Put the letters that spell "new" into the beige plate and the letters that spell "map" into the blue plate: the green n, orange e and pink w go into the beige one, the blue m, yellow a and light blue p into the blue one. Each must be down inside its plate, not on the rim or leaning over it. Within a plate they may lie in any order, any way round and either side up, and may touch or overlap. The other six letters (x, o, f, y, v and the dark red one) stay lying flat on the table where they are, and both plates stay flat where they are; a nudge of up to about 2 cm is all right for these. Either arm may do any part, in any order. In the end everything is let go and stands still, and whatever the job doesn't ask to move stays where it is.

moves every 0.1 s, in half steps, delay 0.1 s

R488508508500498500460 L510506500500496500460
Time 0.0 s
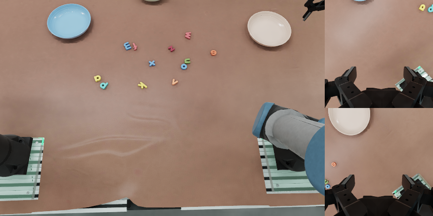C569 R619643372500600501576501435085 L359644371500600500575500434085

R473516517500496500460 L520514501500494500460
R439536538500492500460 L546532499500484500460
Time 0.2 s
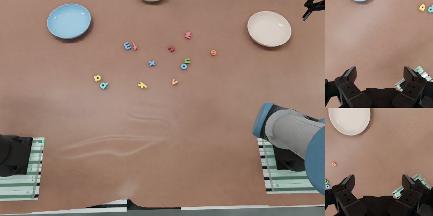C569 R618644372500600501576501435085 L359644371500600500575500434085

R410556557500490500490 L568550498500478500490
R380574574498484500464 L594572499500466500472
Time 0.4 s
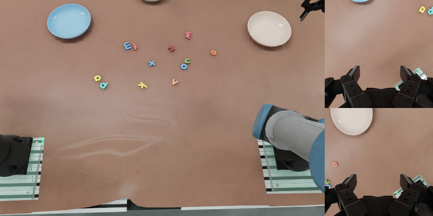C569 R615645375500600501577501436064 L362646371500600500578500437059

R359588586498480500478 L614588498498458500485
R347598591498476500493 L628600498498448500500
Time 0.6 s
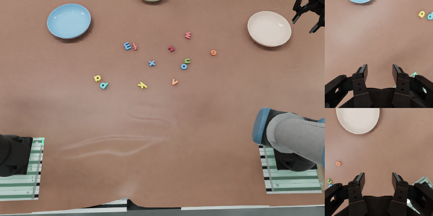C569 R607650380500600501579501439045 L368650371501600500582500443045

R341604595498474500500 L634606496498442500500
R339606597498470500500 L638610496498436502500
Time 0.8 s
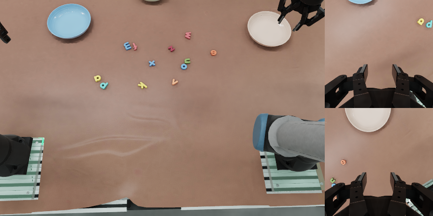C569 R601654384500600501581501442043 L374654372501600500586500449045

R337606597498468500500 L638612496498432502500
R337608597500466500500 L638614496498428502500
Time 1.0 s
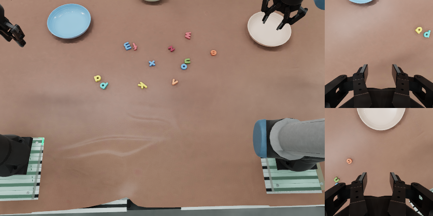C569 R591660390499600500585501447042 L382661372501600500592499461044

R339610597500466500500 L636616496500426502500
R339612597500466500500 L634618496500426502500
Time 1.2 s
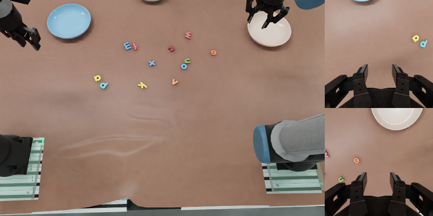C569 R581666397499600500588501453043 L391667372501600500597499475044

R341614595500466498500 L632620494500426500500
R341618595498468498500 L628622494500430500500
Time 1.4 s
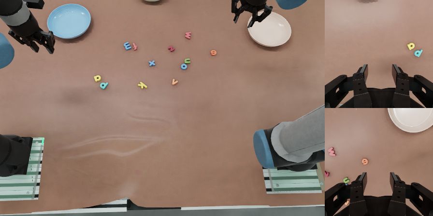C569 R570674404499600501592501461043 L401675372500600500600500494044

R343620595498470498500 L626624494500432500500
R345624593498472500500 L624628496498438502500
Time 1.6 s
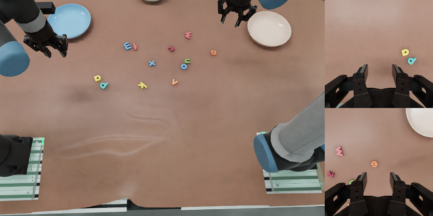C569 R560681410500600500595500467043 L409682372501600501600499509044

R347628591500474500500 L620630496498444502500
R355630587500478500500 L610628495498454502500
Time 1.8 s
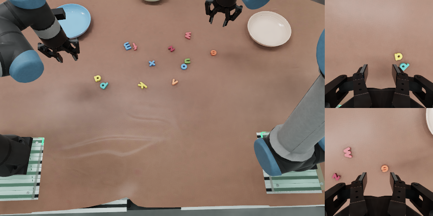C569 R551688416500600500596500473043 L417690372501600500598499522044

R361630584500482500500 L600622495500462502500
R386612568500486500500 L578602494500474502500
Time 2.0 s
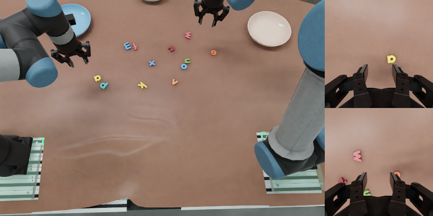C569 R542695421500600500597500477043 L424697372500600500595500531044

R410594553498492500500 L560582494500482502500
R441566534 L536556495500490502500
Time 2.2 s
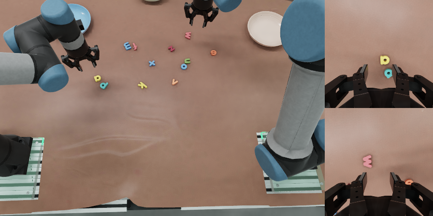C569 R537700425500600500598500479043 L428702372500600500594500535044

R463542519 L520536497
R480526507 L510520498
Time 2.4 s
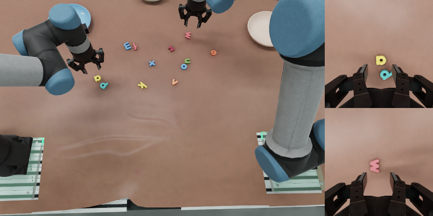C569 R533705427500600500598500481043 L430705372500600500593500538044

R490514502 L504512498
R496508500 L502506498
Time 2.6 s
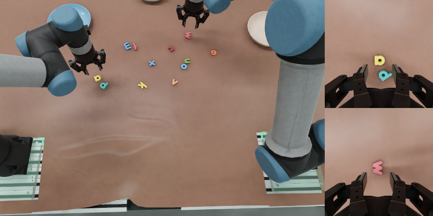C569 R531707428500600500598500481043 L431707372500600500592500538044

L500504498
hold
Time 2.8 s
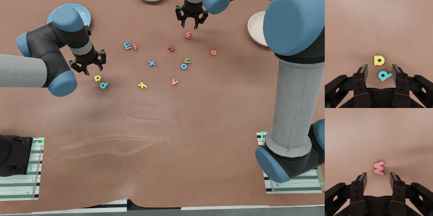C569 R531708428500600500598500481043 L431707371500600500592500538044

R504498498
R504496498
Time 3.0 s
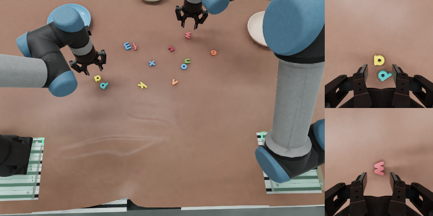C569 R531708428500600499598500481043 L431707371500600500592500538044

R504496498
R504496498
R504496498
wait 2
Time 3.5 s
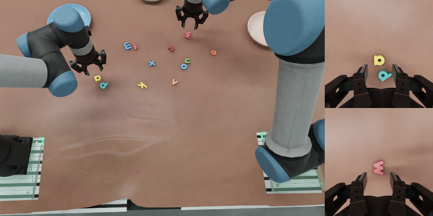C569 R531707428500600499598500481043 L431707371500600500592500538044

hold
hold
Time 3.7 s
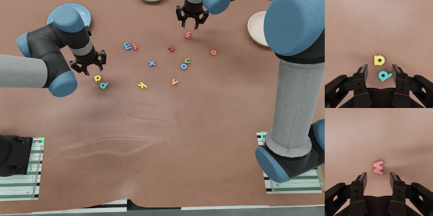C569 R531707428500600499598500481043 L431707371499600500592500538044

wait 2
R498518502 L500516500
R498536502 L500532500
R498558502 L500554500
R498576500 L500570500
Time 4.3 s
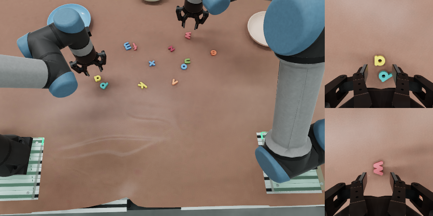C569 R531708428500600500598500481043 L431709371499600500592500538044

R498576500 L500570500
R498572498 L500564500
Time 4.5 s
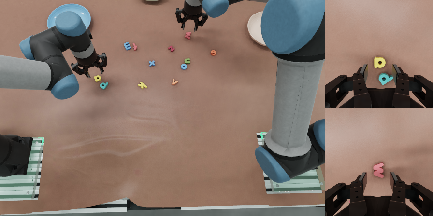C569 R531712428500600500598500481043 L431713371499600500592500538044

R498558498 L500552500
R500548498 L500540500
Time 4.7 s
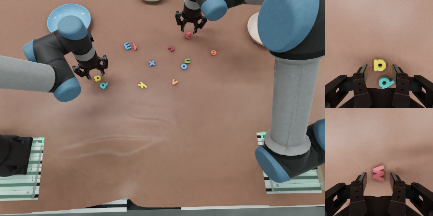C569 R531717428500600500598500481043 L431717371499600500592500538044

R500534498 L500526500
R500524498 L500516500
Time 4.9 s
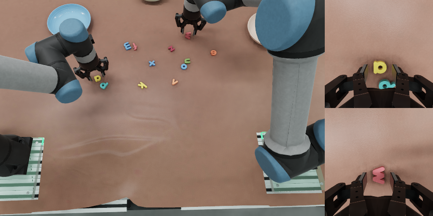C569 R531719429500600500598500481043 L431719371499600500592500538044

R500516496 L500510500
R500512496 L500506500
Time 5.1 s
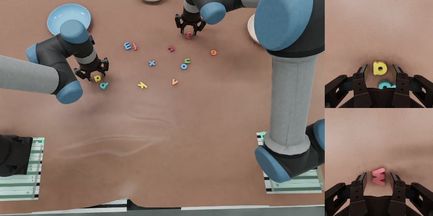C569 R531720429500600500598500481043 L431720371499600500592500538044

R500508496500502498460 L502504500500500498460
R498504498500502498460 L502502500500500498460
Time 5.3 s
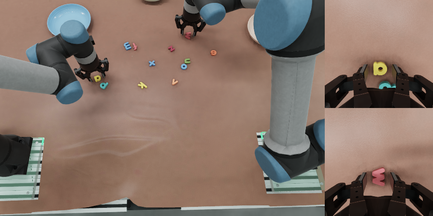C569 R531721428500600500598500481043 L431721371499600500592500538044

R498500498500502500460 L502500500500500500460
L500498500
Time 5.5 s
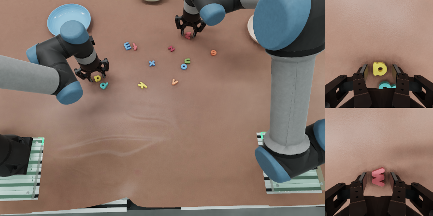C569 R531721428500600500598500480039 L431721371500600500592500538038

R498496500500500500464 L500496500498500500468
R500496500500500500478 L500496500498500500476
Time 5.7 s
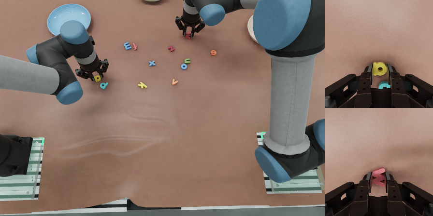C569 R531721428500600500598500480022 L431721371500600500592500538024

R500496500500500500478 L500496500500500500476
R500496500500500500478 L500496500500500500476
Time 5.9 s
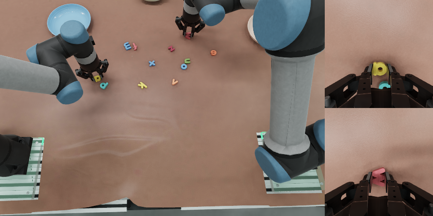C569 R531721428500600500598500480022 L431721371500600500592500538024

R500496502
R500496502
R500496502
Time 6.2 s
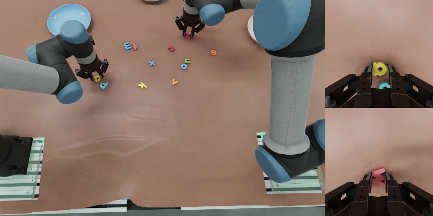C569 R531721428500600499598500480022 L431721371500600500592500538024

R500496502
R498496502
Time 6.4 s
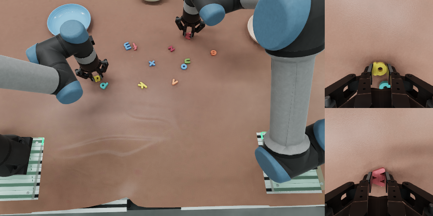C569 R531721428500600499598500480022 L431720371500600500592500538024

R498496502
hold
hold
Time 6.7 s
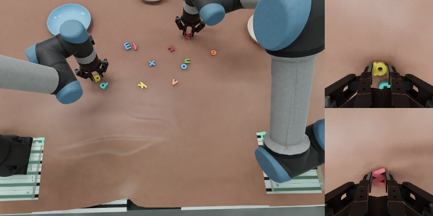C569 R531721428500600499598500480022 L431720371500600500592500538024

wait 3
R502484500 L502486500
R502466500 L500470500
R528434503 L491440518
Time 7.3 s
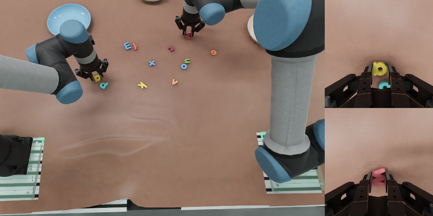C569 R531720428500600500598500480022 L431720371500600500592500538024

R554406504 L483412535
R604408507500498500490 L462410575500506500490
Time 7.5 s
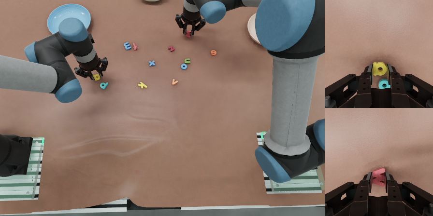C569 R531717428500600500598500480022 L431717372500600500592500538024

R646418509500496500490 L442414610500510500490
R680444508500494500490 L426436640500518500490
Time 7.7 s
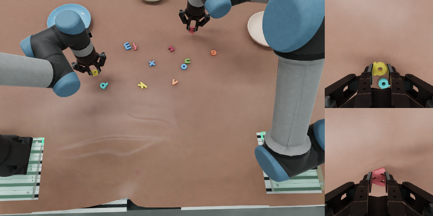C569 R536711429500600500598500480022 L430712375500600500593500538024

R702466508500490500490 L413456659500526500490
R714482509500488500490 L407474671500532500490
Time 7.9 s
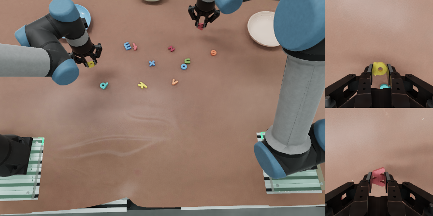C569 R546706430500600500598500481022 L426707383500600500594500535024

R718494509500486500490 L402488675500538500490
R722498509498486500490 L402496679498540500490
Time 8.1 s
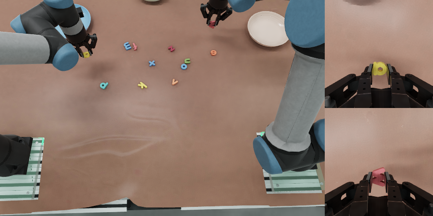C569 R562705431500600501599500484022 L419705396500600501596500527024

R722502509498486500490 L400502679498544502490
R722506507498486500490 L400510679498544502490
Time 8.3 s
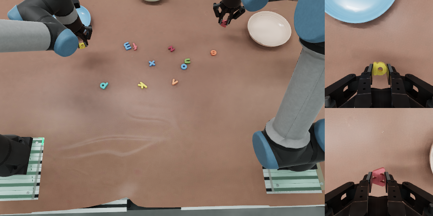C569 R572704431500600500599500487022 L415704404500600501598500521024

R722510507498486500490 L400516679498542502490
R712526507500486500490 L409534665498538500490
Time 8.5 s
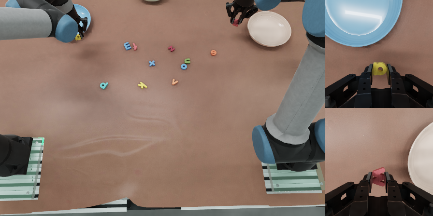C569 R588704432500600500600500490022 L408704418500600500600500509024

R704540506500488500490 L415550651498534500490
R662558505500490500490 L434564614500526500490
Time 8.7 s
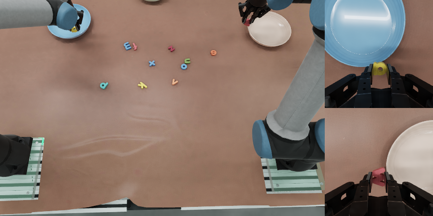C569 R601706433500600500600500493022 L403706428500600500600500501024

R624574502500494500490 L451572581500520500490
R580576499 L468568549500512500490
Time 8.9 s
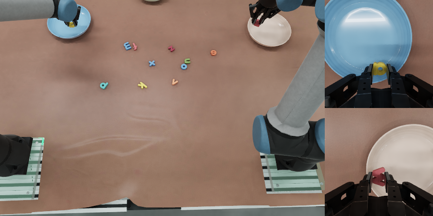C569 R609708434500600501600500495022 L400709433500600500600500497024

R546572495 L481562525498508500490
R524560495 L488550514
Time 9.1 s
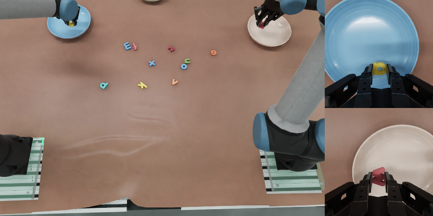C569 R614712434500600501600500496022 L398713437500600501600500494024

R512550494 L492540506
R506536494 L494528502
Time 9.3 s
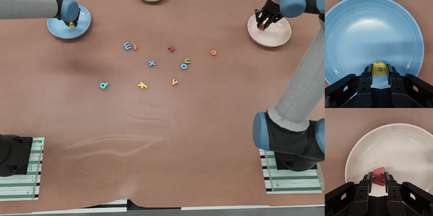C569 R616716434500600501600500496022 L397716438500600500600500493024

R504526494 L496520500
R502518494 L498514500
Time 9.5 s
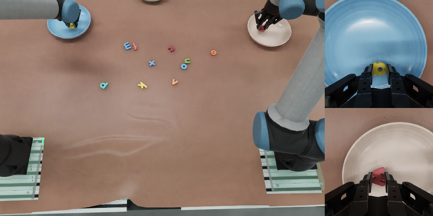C569 R616717434500600501600500496022 L397717438500600500600500492024

R502514494 L498510498
R502510494 L498508498
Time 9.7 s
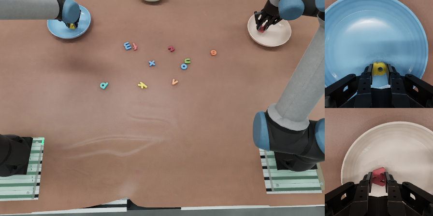C569 R616718434500600501600500496022 L397718438500600500600500492024

R502508494 L498504498
R502504496
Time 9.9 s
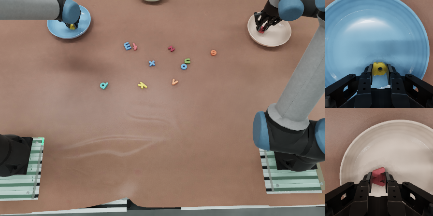C569 R616719434500600500600500496022 L397719438500600500600500492024

hold
hold
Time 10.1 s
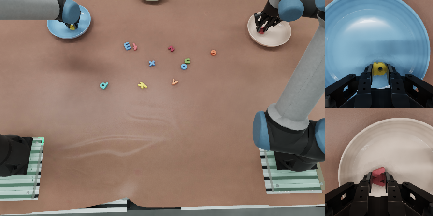C569 R617719433500600500600500496022 L397719438500600500600500492024

hold
R498496502
R498496502
R498496502
R498496502
R498496502
R500496502
R500496502500500500514 L500496502502500500514
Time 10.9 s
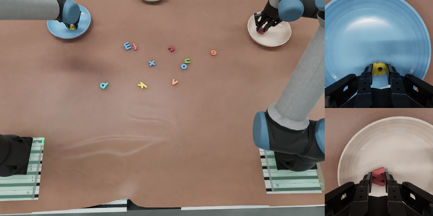C569 R617719433500600500600500496022 L397719438500600499600500492024

R500496502500500500512 L500496502502500500512
R500482502500500500512 L500480502502500500512
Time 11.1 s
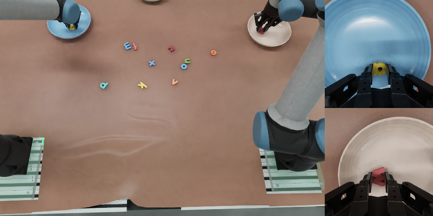C569 R617719433500600500600500496022 L397719438500600499600500492024

R500468502500500500512 L502466502502500500512
R480442491500498500512 L524438491500502500509
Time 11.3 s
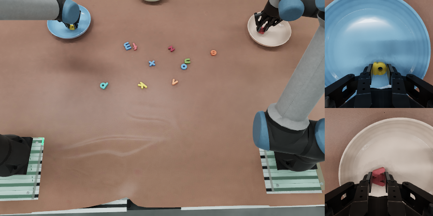C569 R617718433500600500600500496034 L397718438500600500600500492036

R463420481 L549416482500506500500
R421418459500496500509 L593416465500520500518
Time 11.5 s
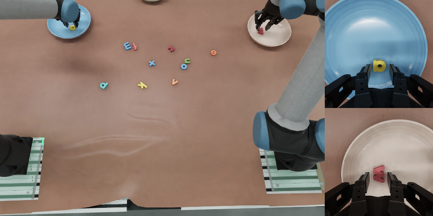C569 R616715433500600500600500496034 L397715437500600500600500492036

R386424442500492500509 L632424452500536500518
R356446425500488500509 L662446439500558500518
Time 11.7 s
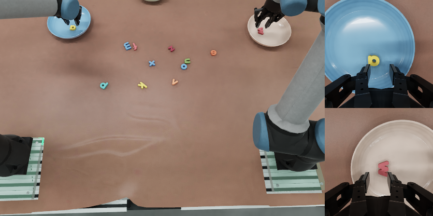C569 R611709431500600500600500497034 L404709435500600500599500488036

R339466415500484500509 L680464432500576500518
R329484407500482500505 L690478428500594500506
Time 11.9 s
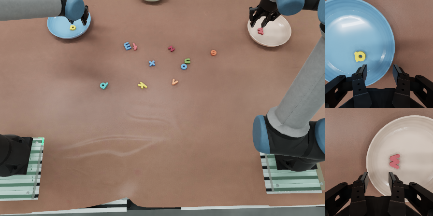C569 R602705427500600500600500500043 L414706431500600500597500476054

R323494404498480500500 L696488426500604500500
R323504402498480500500 L698496424500608500500
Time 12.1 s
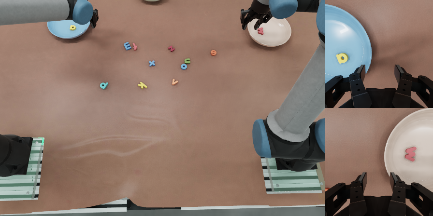C569 R594704423500600501600500503043 L422705428500600499592500462054

R321510402498480500500 L698502424500608500500
R331526407500480500500 L690522426500600500500
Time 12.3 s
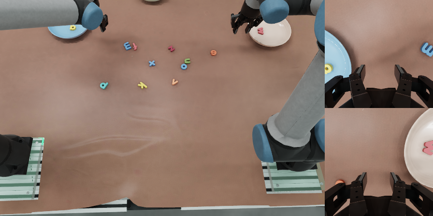C569 R580704416500600500600500508043 L437705422500600500578500437054

R341542413500482500500 L680538430500590500500
R378552432500486500500 L640550446500568500500
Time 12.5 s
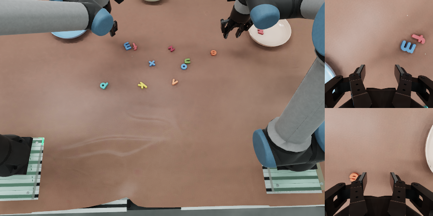C569 R572705412500600500599500511043 L445705419500600500567500426054

R414560449500490500500 L603558461500548500500
R449550466 L565548476500528500500
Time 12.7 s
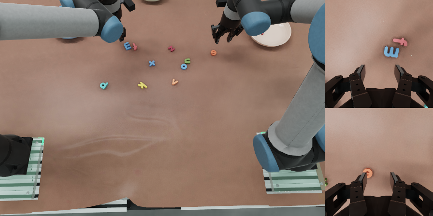C569 R562708407500600501599500515043 L456709414500600500552500415054

R473538479 L536534487500516500500
R488526488 L520522495500508500500
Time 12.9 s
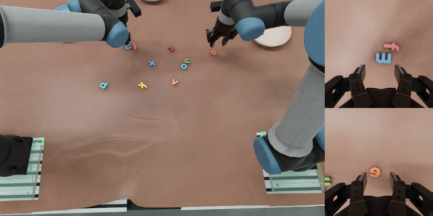C569 R560711405500600501599500516043 L459711413500600500548500412054

R496518492 L512512498
R500512494 L508508500
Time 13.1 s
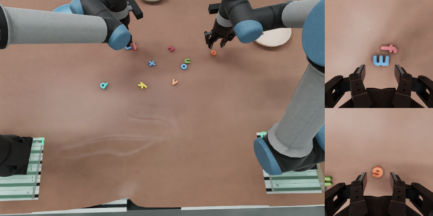C569 R559712405500600501599500516043 L460712413500600500547500412054

R502506496 L506506502
L504504502
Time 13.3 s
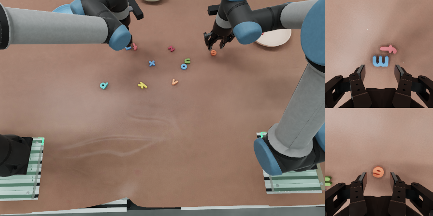C569 R559713404500600501599500516043 L460712412500600500546500411054

L502504502
R502496502
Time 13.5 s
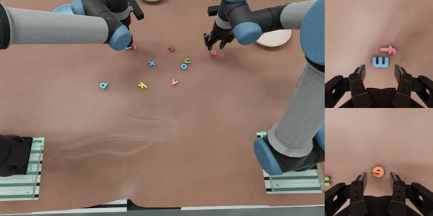C569 R559713404500600500599500516043 L461713413500600500546500411054

R502496502
R502496502
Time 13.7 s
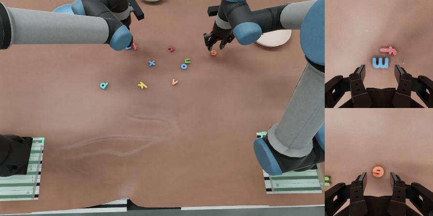C569 R559714404500600500599500516043 L461713413500600500546500411054

R500496502
R500496504
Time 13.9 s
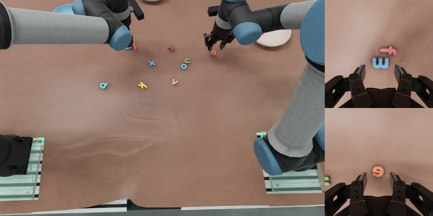C569 R559713404500600500599500516043 L461713413500600500546500411054

R500496504
R500496504
R500496502
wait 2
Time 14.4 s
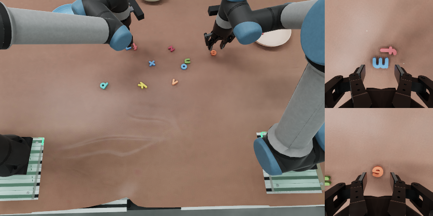C569 R559713404500600500599500516043 L461713413500600500546500411054

hold
hold
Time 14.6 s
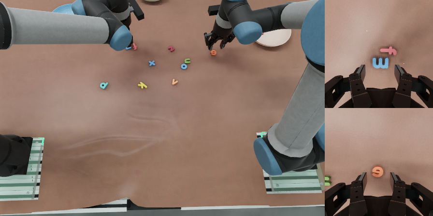C569 R559713404500600500599500516043 L461713413500600500546500411054

hold
R498516500 L500514498
R496532498498498500500 L500528498
R496542498 L500540498
R498552496 L500548498
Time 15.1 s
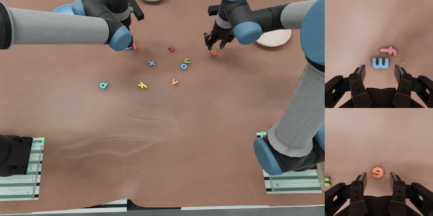C569 R559714405500600501599500516043 L461714413500600500546500411054

R498548496 L500546498
R498542496 L500542498
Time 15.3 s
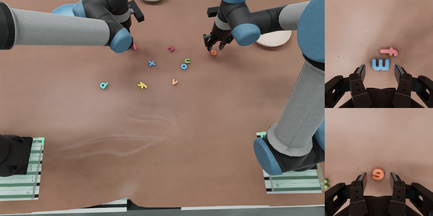C569 R559717405500600500599500517043 L461717413500600500546500411054

R498532494 L500530498
R500522494 L500522498
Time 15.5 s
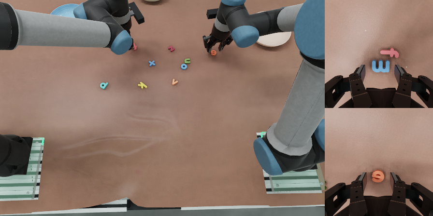C569 R559719405500600500599500517043 L461719413500600500546500411054

R500516494 L500514498
R500512494 L500510498
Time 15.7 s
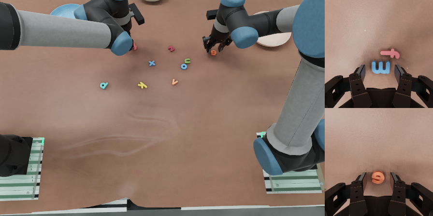C569 R559720405500600500599500517043 L461720413500600500546500411054

R500510494500498500460 L500508498500502500460
R500508494500498500460 L500506498500502500460
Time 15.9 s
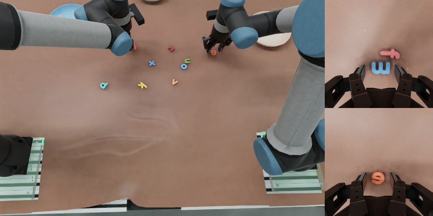C569 R559720405500600500599500517043 L461720413500600500546500411054

R500506494500498500460 L500504498500502500460
R500502496
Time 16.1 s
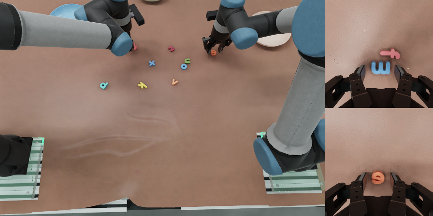C569 R559720405500600500598500517039 L461721413500600500546500411048

R498500496498500500464 L500498498500502500460
R498500498500500500477 L500496498500500500467
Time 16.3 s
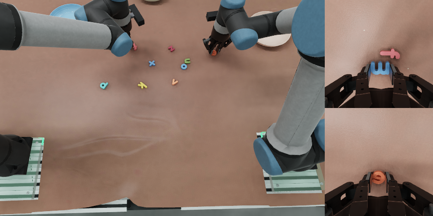C569 R559721404500600500598500518023 L461721413500600500546500411033

R498500498498500500477 L500496498500500500467
R498500498500500500477 L500496498500500500467
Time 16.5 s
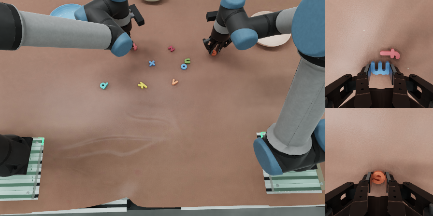C569 R559721404500600501598500518023 L461721413500600500545500411033

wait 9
R500480498 L500478498
R500462500 L500460500
R526430507 L478428513
R549400518 L457398527
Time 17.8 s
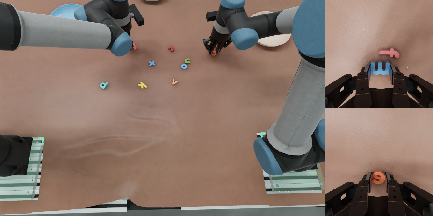C569 R559719404500600500598500518023 L461720412500600500545500411033

R599400533 L416396553500496500490
R639408546 L380404576500492498490
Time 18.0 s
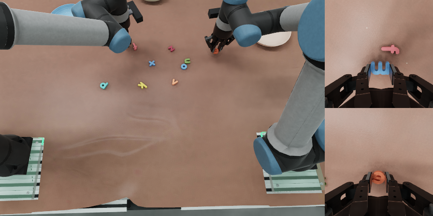C569 R562713405500600500598500518023 L457713414499600500545500411033

R672432557500502500490 L349428595500486498490
R692454562 L331450607502480498490
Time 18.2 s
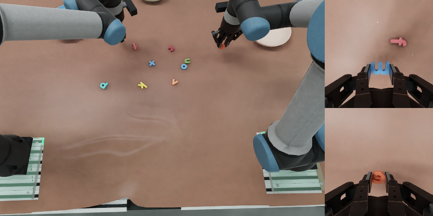C569 R571708407500600500598500518023 L450708418499600499547500412033

R704470566 L320466612502476498490
R708480567502504500490 L316476614502472498490
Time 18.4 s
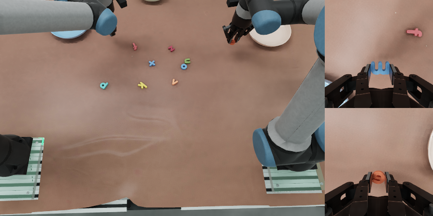C569 R583707411500600499598500518023 L439707425499600499550500414033

R712488567 L314486616502470498490
R714494567 L312490616502470500490
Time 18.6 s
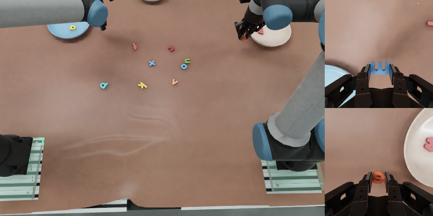C569 R592706414500600499598500517023 L431706430500600499554500416033

R706512565 L318512612500472500490
R698528562502504500490 L325528607500474500490
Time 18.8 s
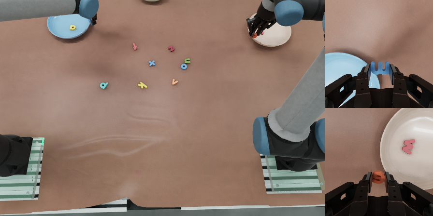C569 R604706418500600500599500517023 L420706437500600500559500419033

R658548551 L359548586500478500490
R623562540 L394562565500484500490
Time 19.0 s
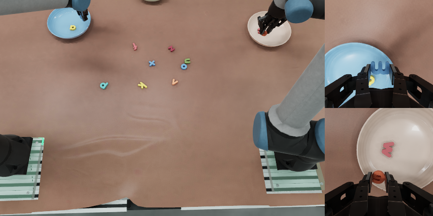C569 R619708422500600500599500516023 L407708444500600499564500424033

R579562527 L433562542502488500490
R547558518 L461558527502494498490
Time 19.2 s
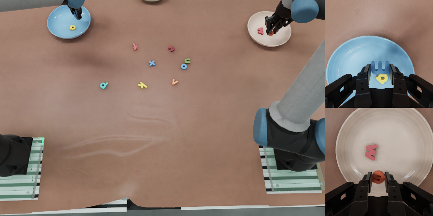C569 R625712424500600500599500516023 L401712448500600499567500426033

R528546511 L479546517
R516534509 L488536510
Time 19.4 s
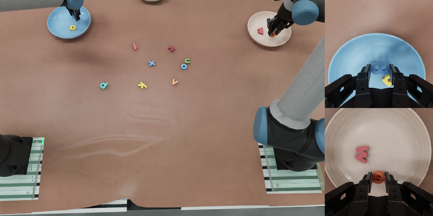C569 R628716425500600500599500515023 L400716449500600500568500426033

R508522504 L494524506
R506512504 L496514504
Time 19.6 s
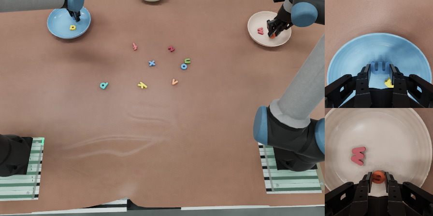C569 R628718425500600500599500515023 L399718449500600500568500426033

R504506502 L496506502
R504502502
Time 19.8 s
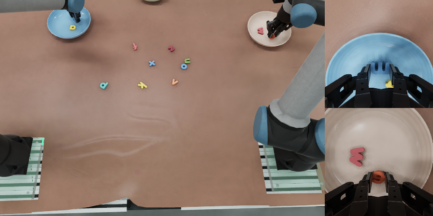C569 R628719425500600500599500515023 L399718449500600500568500426033

hold
hold
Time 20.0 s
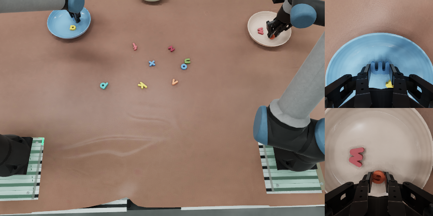C569 R628719425500600500599500515023 L399719450500600500568500426033

hold
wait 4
R500498502500500500514 L502498500500500500514
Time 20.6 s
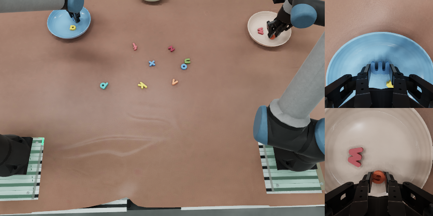C569 R629719425500600500599500515023 L399719450500600500568500427033

R500496502500500500512 L502496500500500500512
R498478500500500500512 L502480500500500500512
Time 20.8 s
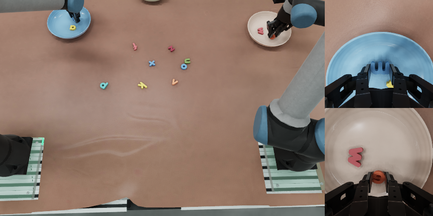C569 R629719425500600500599500515023 L399719450500600500568500427033

R498460500500500500512 L502464500500500500512
R466432491500500498512 L513436476500500500510
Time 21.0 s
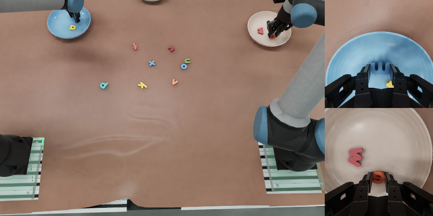C569 R629718425500600500599500515029 L398718449500600500568500427040

R435410480 L523412455
R385414464 L545412409500498500500
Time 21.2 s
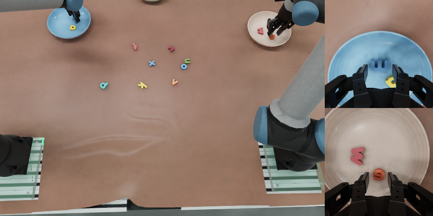C569 R628715425500600500599500515035 L399715449500600500568500427045

R345426451 L560422372500496500500
R314450440500500500508 L573446342500490500500
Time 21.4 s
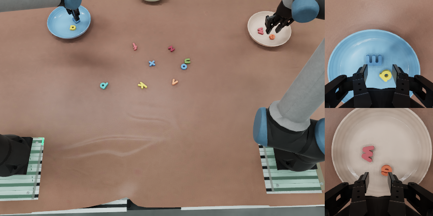C569 R622710424500600500599500515035 L401710444500600500568500427045

R296470434500500500508 L582464322500488500500
R286484429500502500508 L586480313502484500500
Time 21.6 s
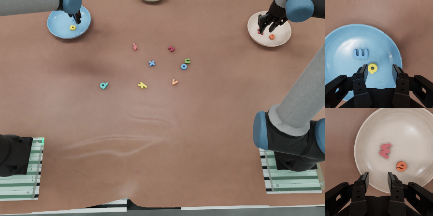C569 R611706421500600500599500515035 L405706435500600499569499428045

R282492427500502500508 L586488307502480500500
R280498425500502500505 L586494305502478500500
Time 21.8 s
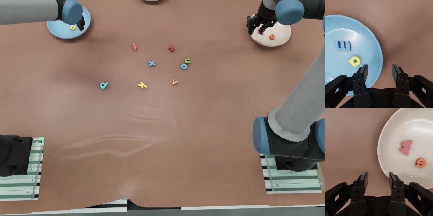C569 R599705417500600500599500515041 L410705424500600499571500430045

R280500425 L586496305502476500500
R280500423 L586498305500476500500
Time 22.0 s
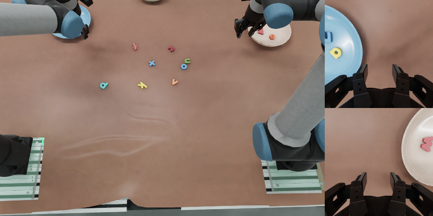C569 R586705413500600500599500514043 L416705413500600500574500433045

R280500423 L586498307500476500500
R280502425500502500500 L586502307500476500500
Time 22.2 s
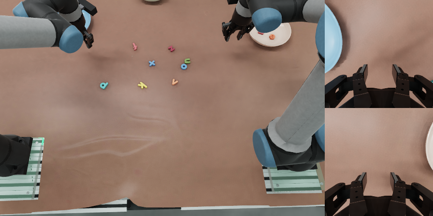C569 R569705407500600500599500514043 L422705398500600500579500438045

R280504425 L586504307500478500500
R286520427 L582520312500480500500
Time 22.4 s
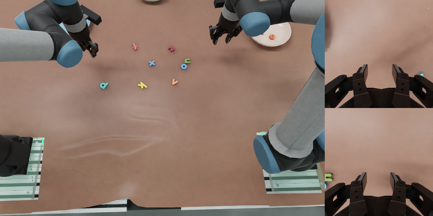C569 R559705404500600500599500513043 L426705389500600500581500441045

R294534429 L578534320502484500500
R338550445 L560546362502488500500
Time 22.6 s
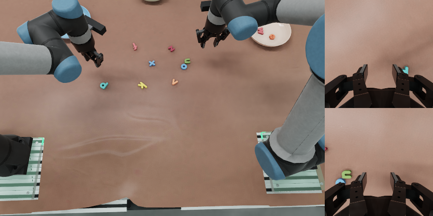C569 R546705400500600500599500513043 L431705378500600499583500445045

R379560458 L543554399502492500500
R425550474 L526542439
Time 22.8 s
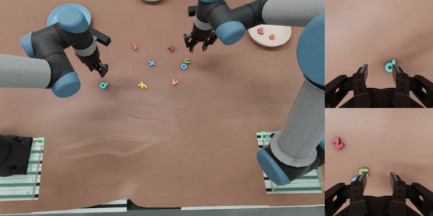C569 R536708397500600500599500513043 L435708368500600500585500447045

R456536485 L515530466
R478520491 L507518482
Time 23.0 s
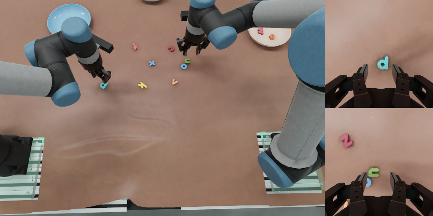C569 R530712394500600500599500513043 L438711363500600500586500448045

R488510496 L504510492
R494504498 L502506496
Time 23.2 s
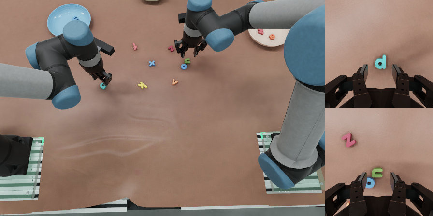C569 R529713394500600500599500513043 L438712363500600500586500448045

L500504498
hold
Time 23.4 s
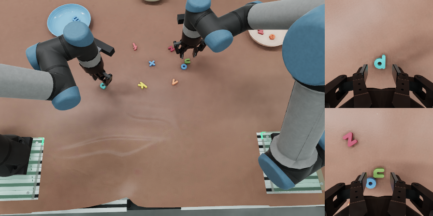C569 R528713394500600500599500513043 L438712362500600500586500448045

R504496500
R504496500
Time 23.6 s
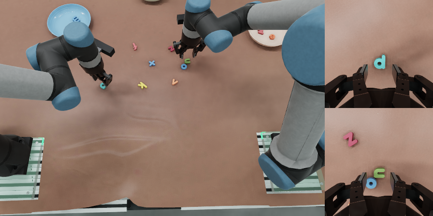C569 R528713394500600500599500513043 L438713362500600500586501448045

R504496500
R504498500
R504498500
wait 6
R500516500 L500514502
R500530500 L500528502
R500540500 L502540502
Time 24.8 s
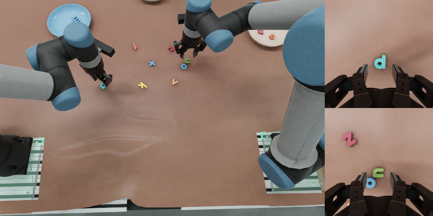C569 R528714394500600500599500513043 L438713362499600500586501448045

R500548500 L500546500
R500544500 L500542500
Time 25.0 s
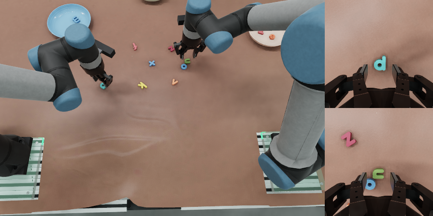C569 R528715394500600500599500513043 L438715363500600500586501448045

R500540500 L500538500
R500530500 L500526500
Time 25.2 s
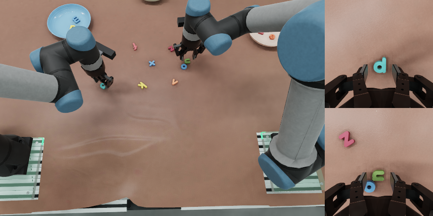C569 R528718394500600500599500513043 L438718363500600500586501448045

R500520500 L500518500
R500514500 L500510500
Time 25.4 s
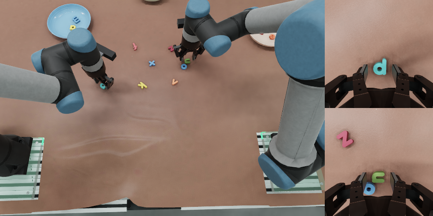C569 R528719394500600500599500513043 L438720363500600500586501448045

R500510500 L498506500
R500506498500502500460 L498502500500500500460
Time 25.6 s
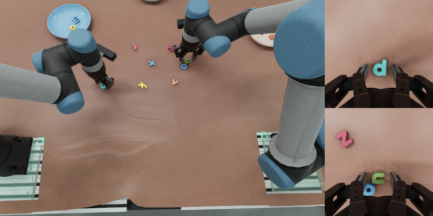C569 R528720394500600500599500513043 L438720363500600500586501448045

R500506498500502500460 L498502500500500500460
R500504498500502500460 L498500500500500500460
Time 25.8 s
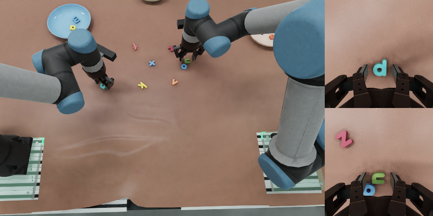C569 R528720394500600500599500513043 L438720363500600500586501448045

R500502500 L500498500
R500500500498500500464 L500498500500500500467
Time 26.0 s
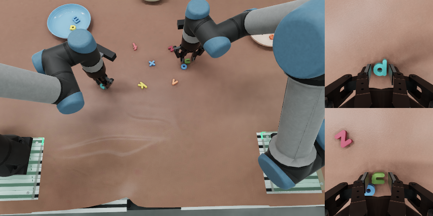C569 R528721394500600500599500512023 L438720363500600500586501448023

R500498500500500500477 L500494498500500500477
R500498500500500500477 L500494498500500500477
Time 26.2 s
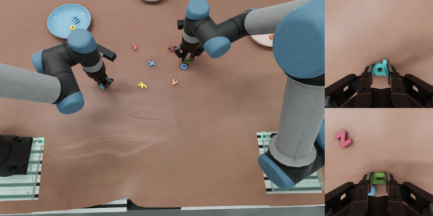C569 R528721394500600500599500512023 L438720363500600500586501448023

R500498500500500500477 L500494498500500500477
L500496500
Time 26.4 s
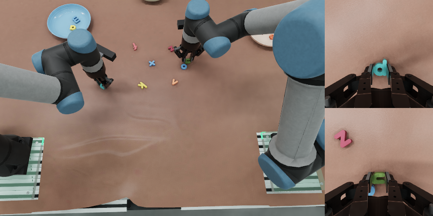C569 R528721394500600500599500512023 L438720363499600500586501448023

hold
hold
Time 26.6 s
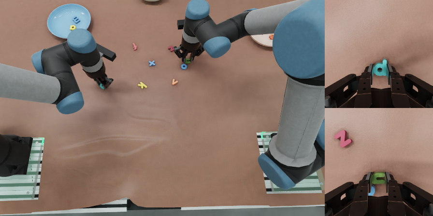C569 R528721394500600500599500512023 L438720362499600500586501448023

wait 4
R500480500 L502484500
R500462500 L502470500
R524430511 L491440516
R545402523 L481414531
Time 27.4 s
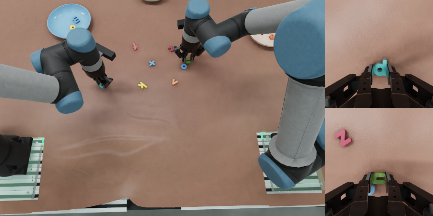C569 R529719393500600500599500512023 L438718363499600500586501448023

R591402543 L458412571
R628410560 L439416604
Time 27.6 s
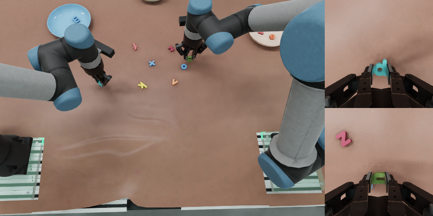C569 R532713395500600499599500512023 L436712365499600500586501448023

R660434573 L420436634
R680456580 L407456651
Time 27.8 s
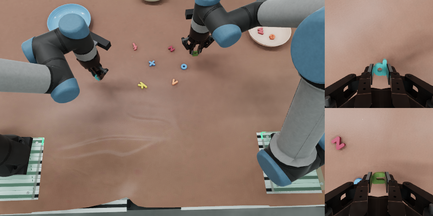C569 R538709398500600500599500512023 L434709369499600500586501448023

R692474582 L401474663
R697484582 L397486667
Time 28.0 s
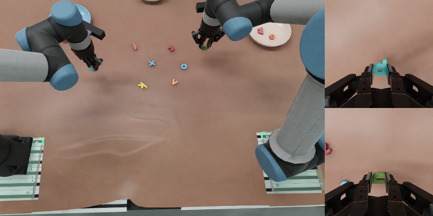C569 R548706403500600500599500512023 L428706378499600500586501448023

R699490582 L395494671
R701494582 L393498671
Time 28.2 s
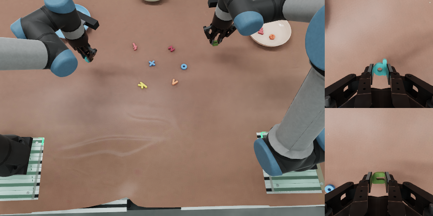C569 R560705408500600500599500512023 L422704388500600500586501448023

R701494584 L392500673
R701496584 L392502673
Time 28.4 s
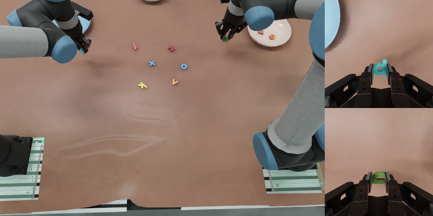C569 R575705414500600500599500512023 L415704401500600501586501448023

R701496584 L392504673
R701496586 L392504673
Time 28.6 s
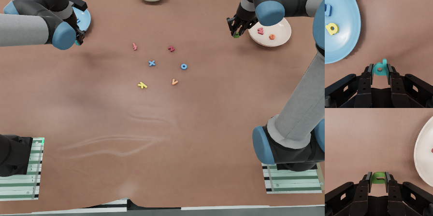C569 R587705419500600500599500512023 L408704411500600501586501448023

R701500586 L391510671
R701504586 L391516671
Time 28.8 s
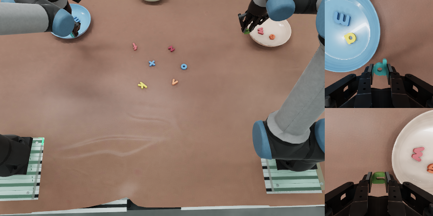C569 R596705423500600500599500512023 L404704419500600501586501448023

R694520582 L399534657
R686536580 L407548643
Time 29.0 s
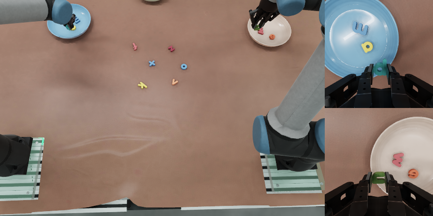C569 R608705428500600500599500512023 L398704429500600501586501448023

R648554563 L431562608
R612566550 L449570578
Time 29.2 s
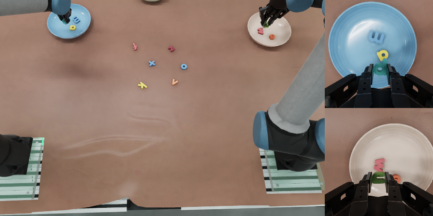C569 R622708434500600500599500512023 L391707440500600501586501448023

R571566532 L468566547
R541560519 L481560527
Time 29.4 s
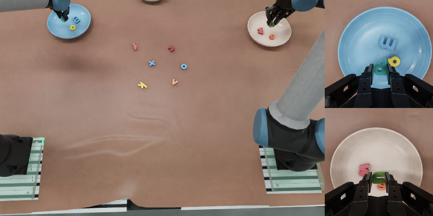C569 R628712436500600500599500512023 L388711444500600500586501448023

R522548513 L490548514
R512538508 L494538508
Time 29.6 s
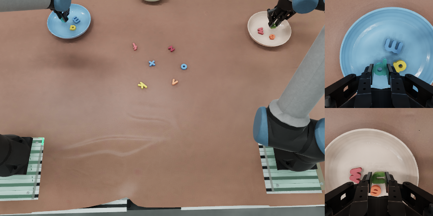C569 R630715437500600500599500512023 L387714445500600500586501448023

R506524506 L498526504
R502516502 L498518504
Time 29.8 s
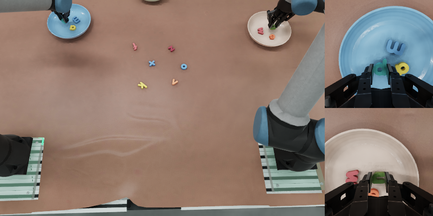C569 R630718437500600500599500512023 L387716445500600501586501448023

R502508502 L498514502
R500504500 L498510500
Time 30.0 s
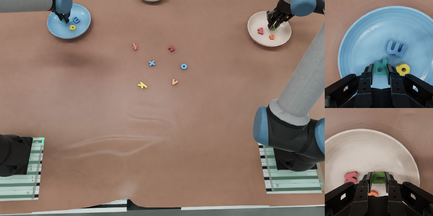C569 R630718437500600500599500512023 L387717446500600501586501448023

L498508500
L498508500
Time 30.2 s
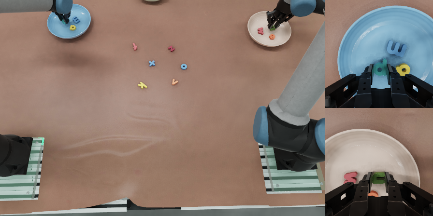C569 R631719437500600500599500512023 L387717446500600501586501448023

L498506500
L498506500
hold
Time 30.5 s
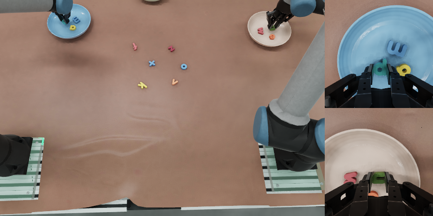C569 R630719437500600500599500512023 L387718446500600500586501448023

hold
hold
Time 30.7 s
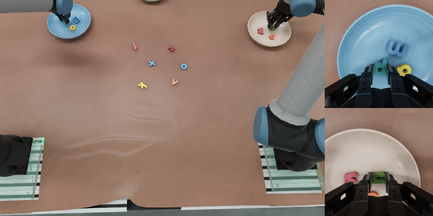C569 R630719437500600500599500512023 L387718446500600500586501448023

hold
hold
R500500500500500500514 L500498500500500498514
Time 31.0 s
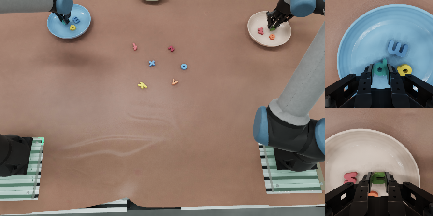C569 R630719437500600500599500512023 L387718446500600500586501448023

R500498500500500500512 L500496500500500498512
R500478500500500500512 L500478500500500500512
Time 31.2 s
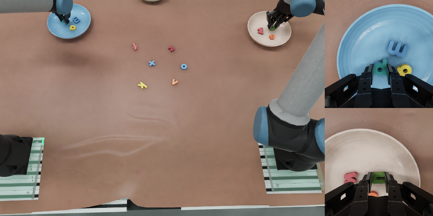C569 R630719437500600500599500512023 L387718446500600500586500448023

R500460500500500500512 L500458500500500500512
R500408494500500500540 L500408494500500500540
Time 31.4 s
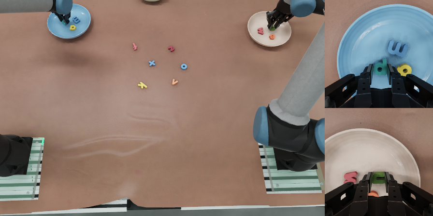C569 R630718437500600500599500512035 L387717445500600500586500448036

R500362490500500500540 L500362488500500500540
R501338456500500500540 L501340454500500500540
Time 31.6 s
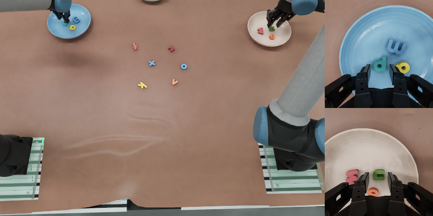C569 R630715437500600500599500512035 L387714445500600500586500448035

R502326424500500498540 L502330422500500500540
R503356410502500498540 L503360408500500500538
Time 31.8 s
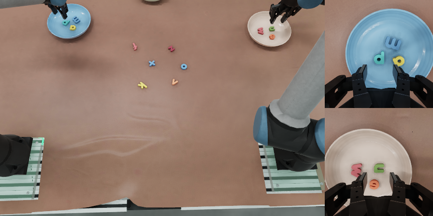C569 R630703434500600499599501512056 L387702442500600500586500448061

R501388406502500498529 L503392406500500500524
R502428430502500500515 L502432428500500500511
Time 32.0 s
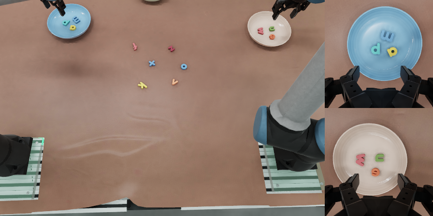C569 R631696430500600499599500512072 L387696438500600500586500448075

R501458454500500500510 L502460452500500500510
R501476474500500500507 L503478472
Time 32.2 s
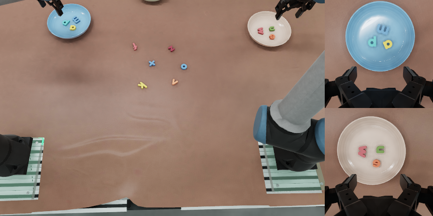C569 R631691424500600500599500512083 L387690432500600499586500448085

R500486486 L502488486
R500492494 L502492492
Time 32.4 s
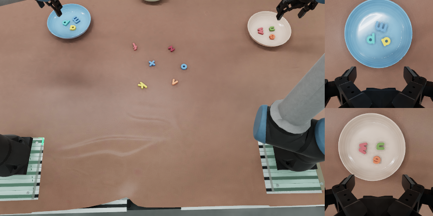C569 R631690423500600500599500512085 L387689431500600499586500448085

R500494496 L502496496
R500496498
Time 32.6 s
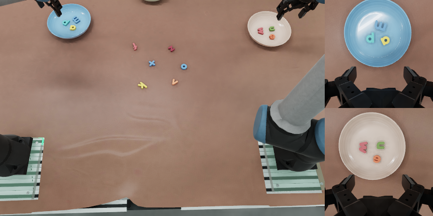C569 R631690423500600500599500512085 L387689431500600499586500448085

hold
hold
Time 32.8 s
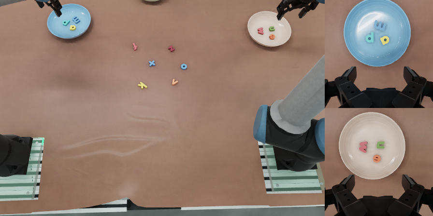C569 R631689422500600500599500512085 L387689430500600499586500448085

hold
hold
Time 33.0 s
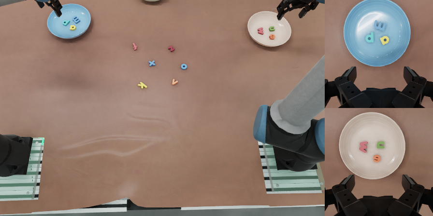C569 R631689422500600500599500512085 L387689430500600499586500448085

hold
hold
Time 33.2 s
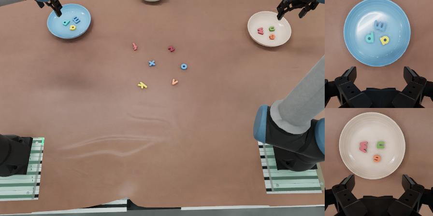C569 R631689422500600500599500512085 L387689430500600499586500448085

hold
hold
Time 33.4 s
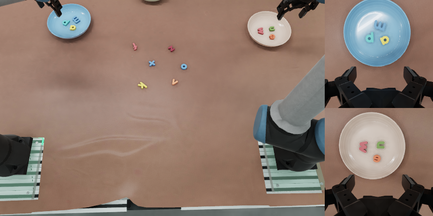C569 R631689422500600500599500512085 L387689430500600499586500448085

hold
hold
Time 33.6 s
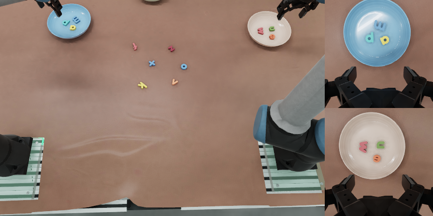C569 R631689422500600500599500512085 L387689430500600499586500448085

hold
hold
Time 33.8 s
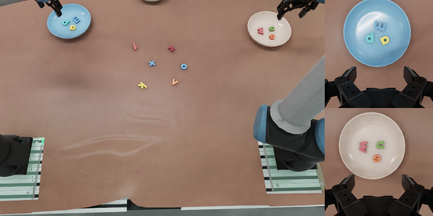C569 R631689422500600500599500512085 L387689431500600499586500448085

hold
hold
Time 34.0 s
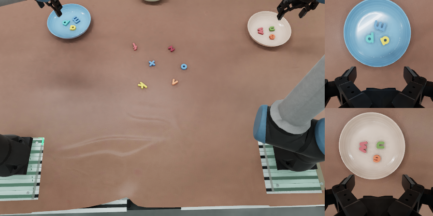C569 R631689422500600500599500512085 L387689431500600499586500448085

done
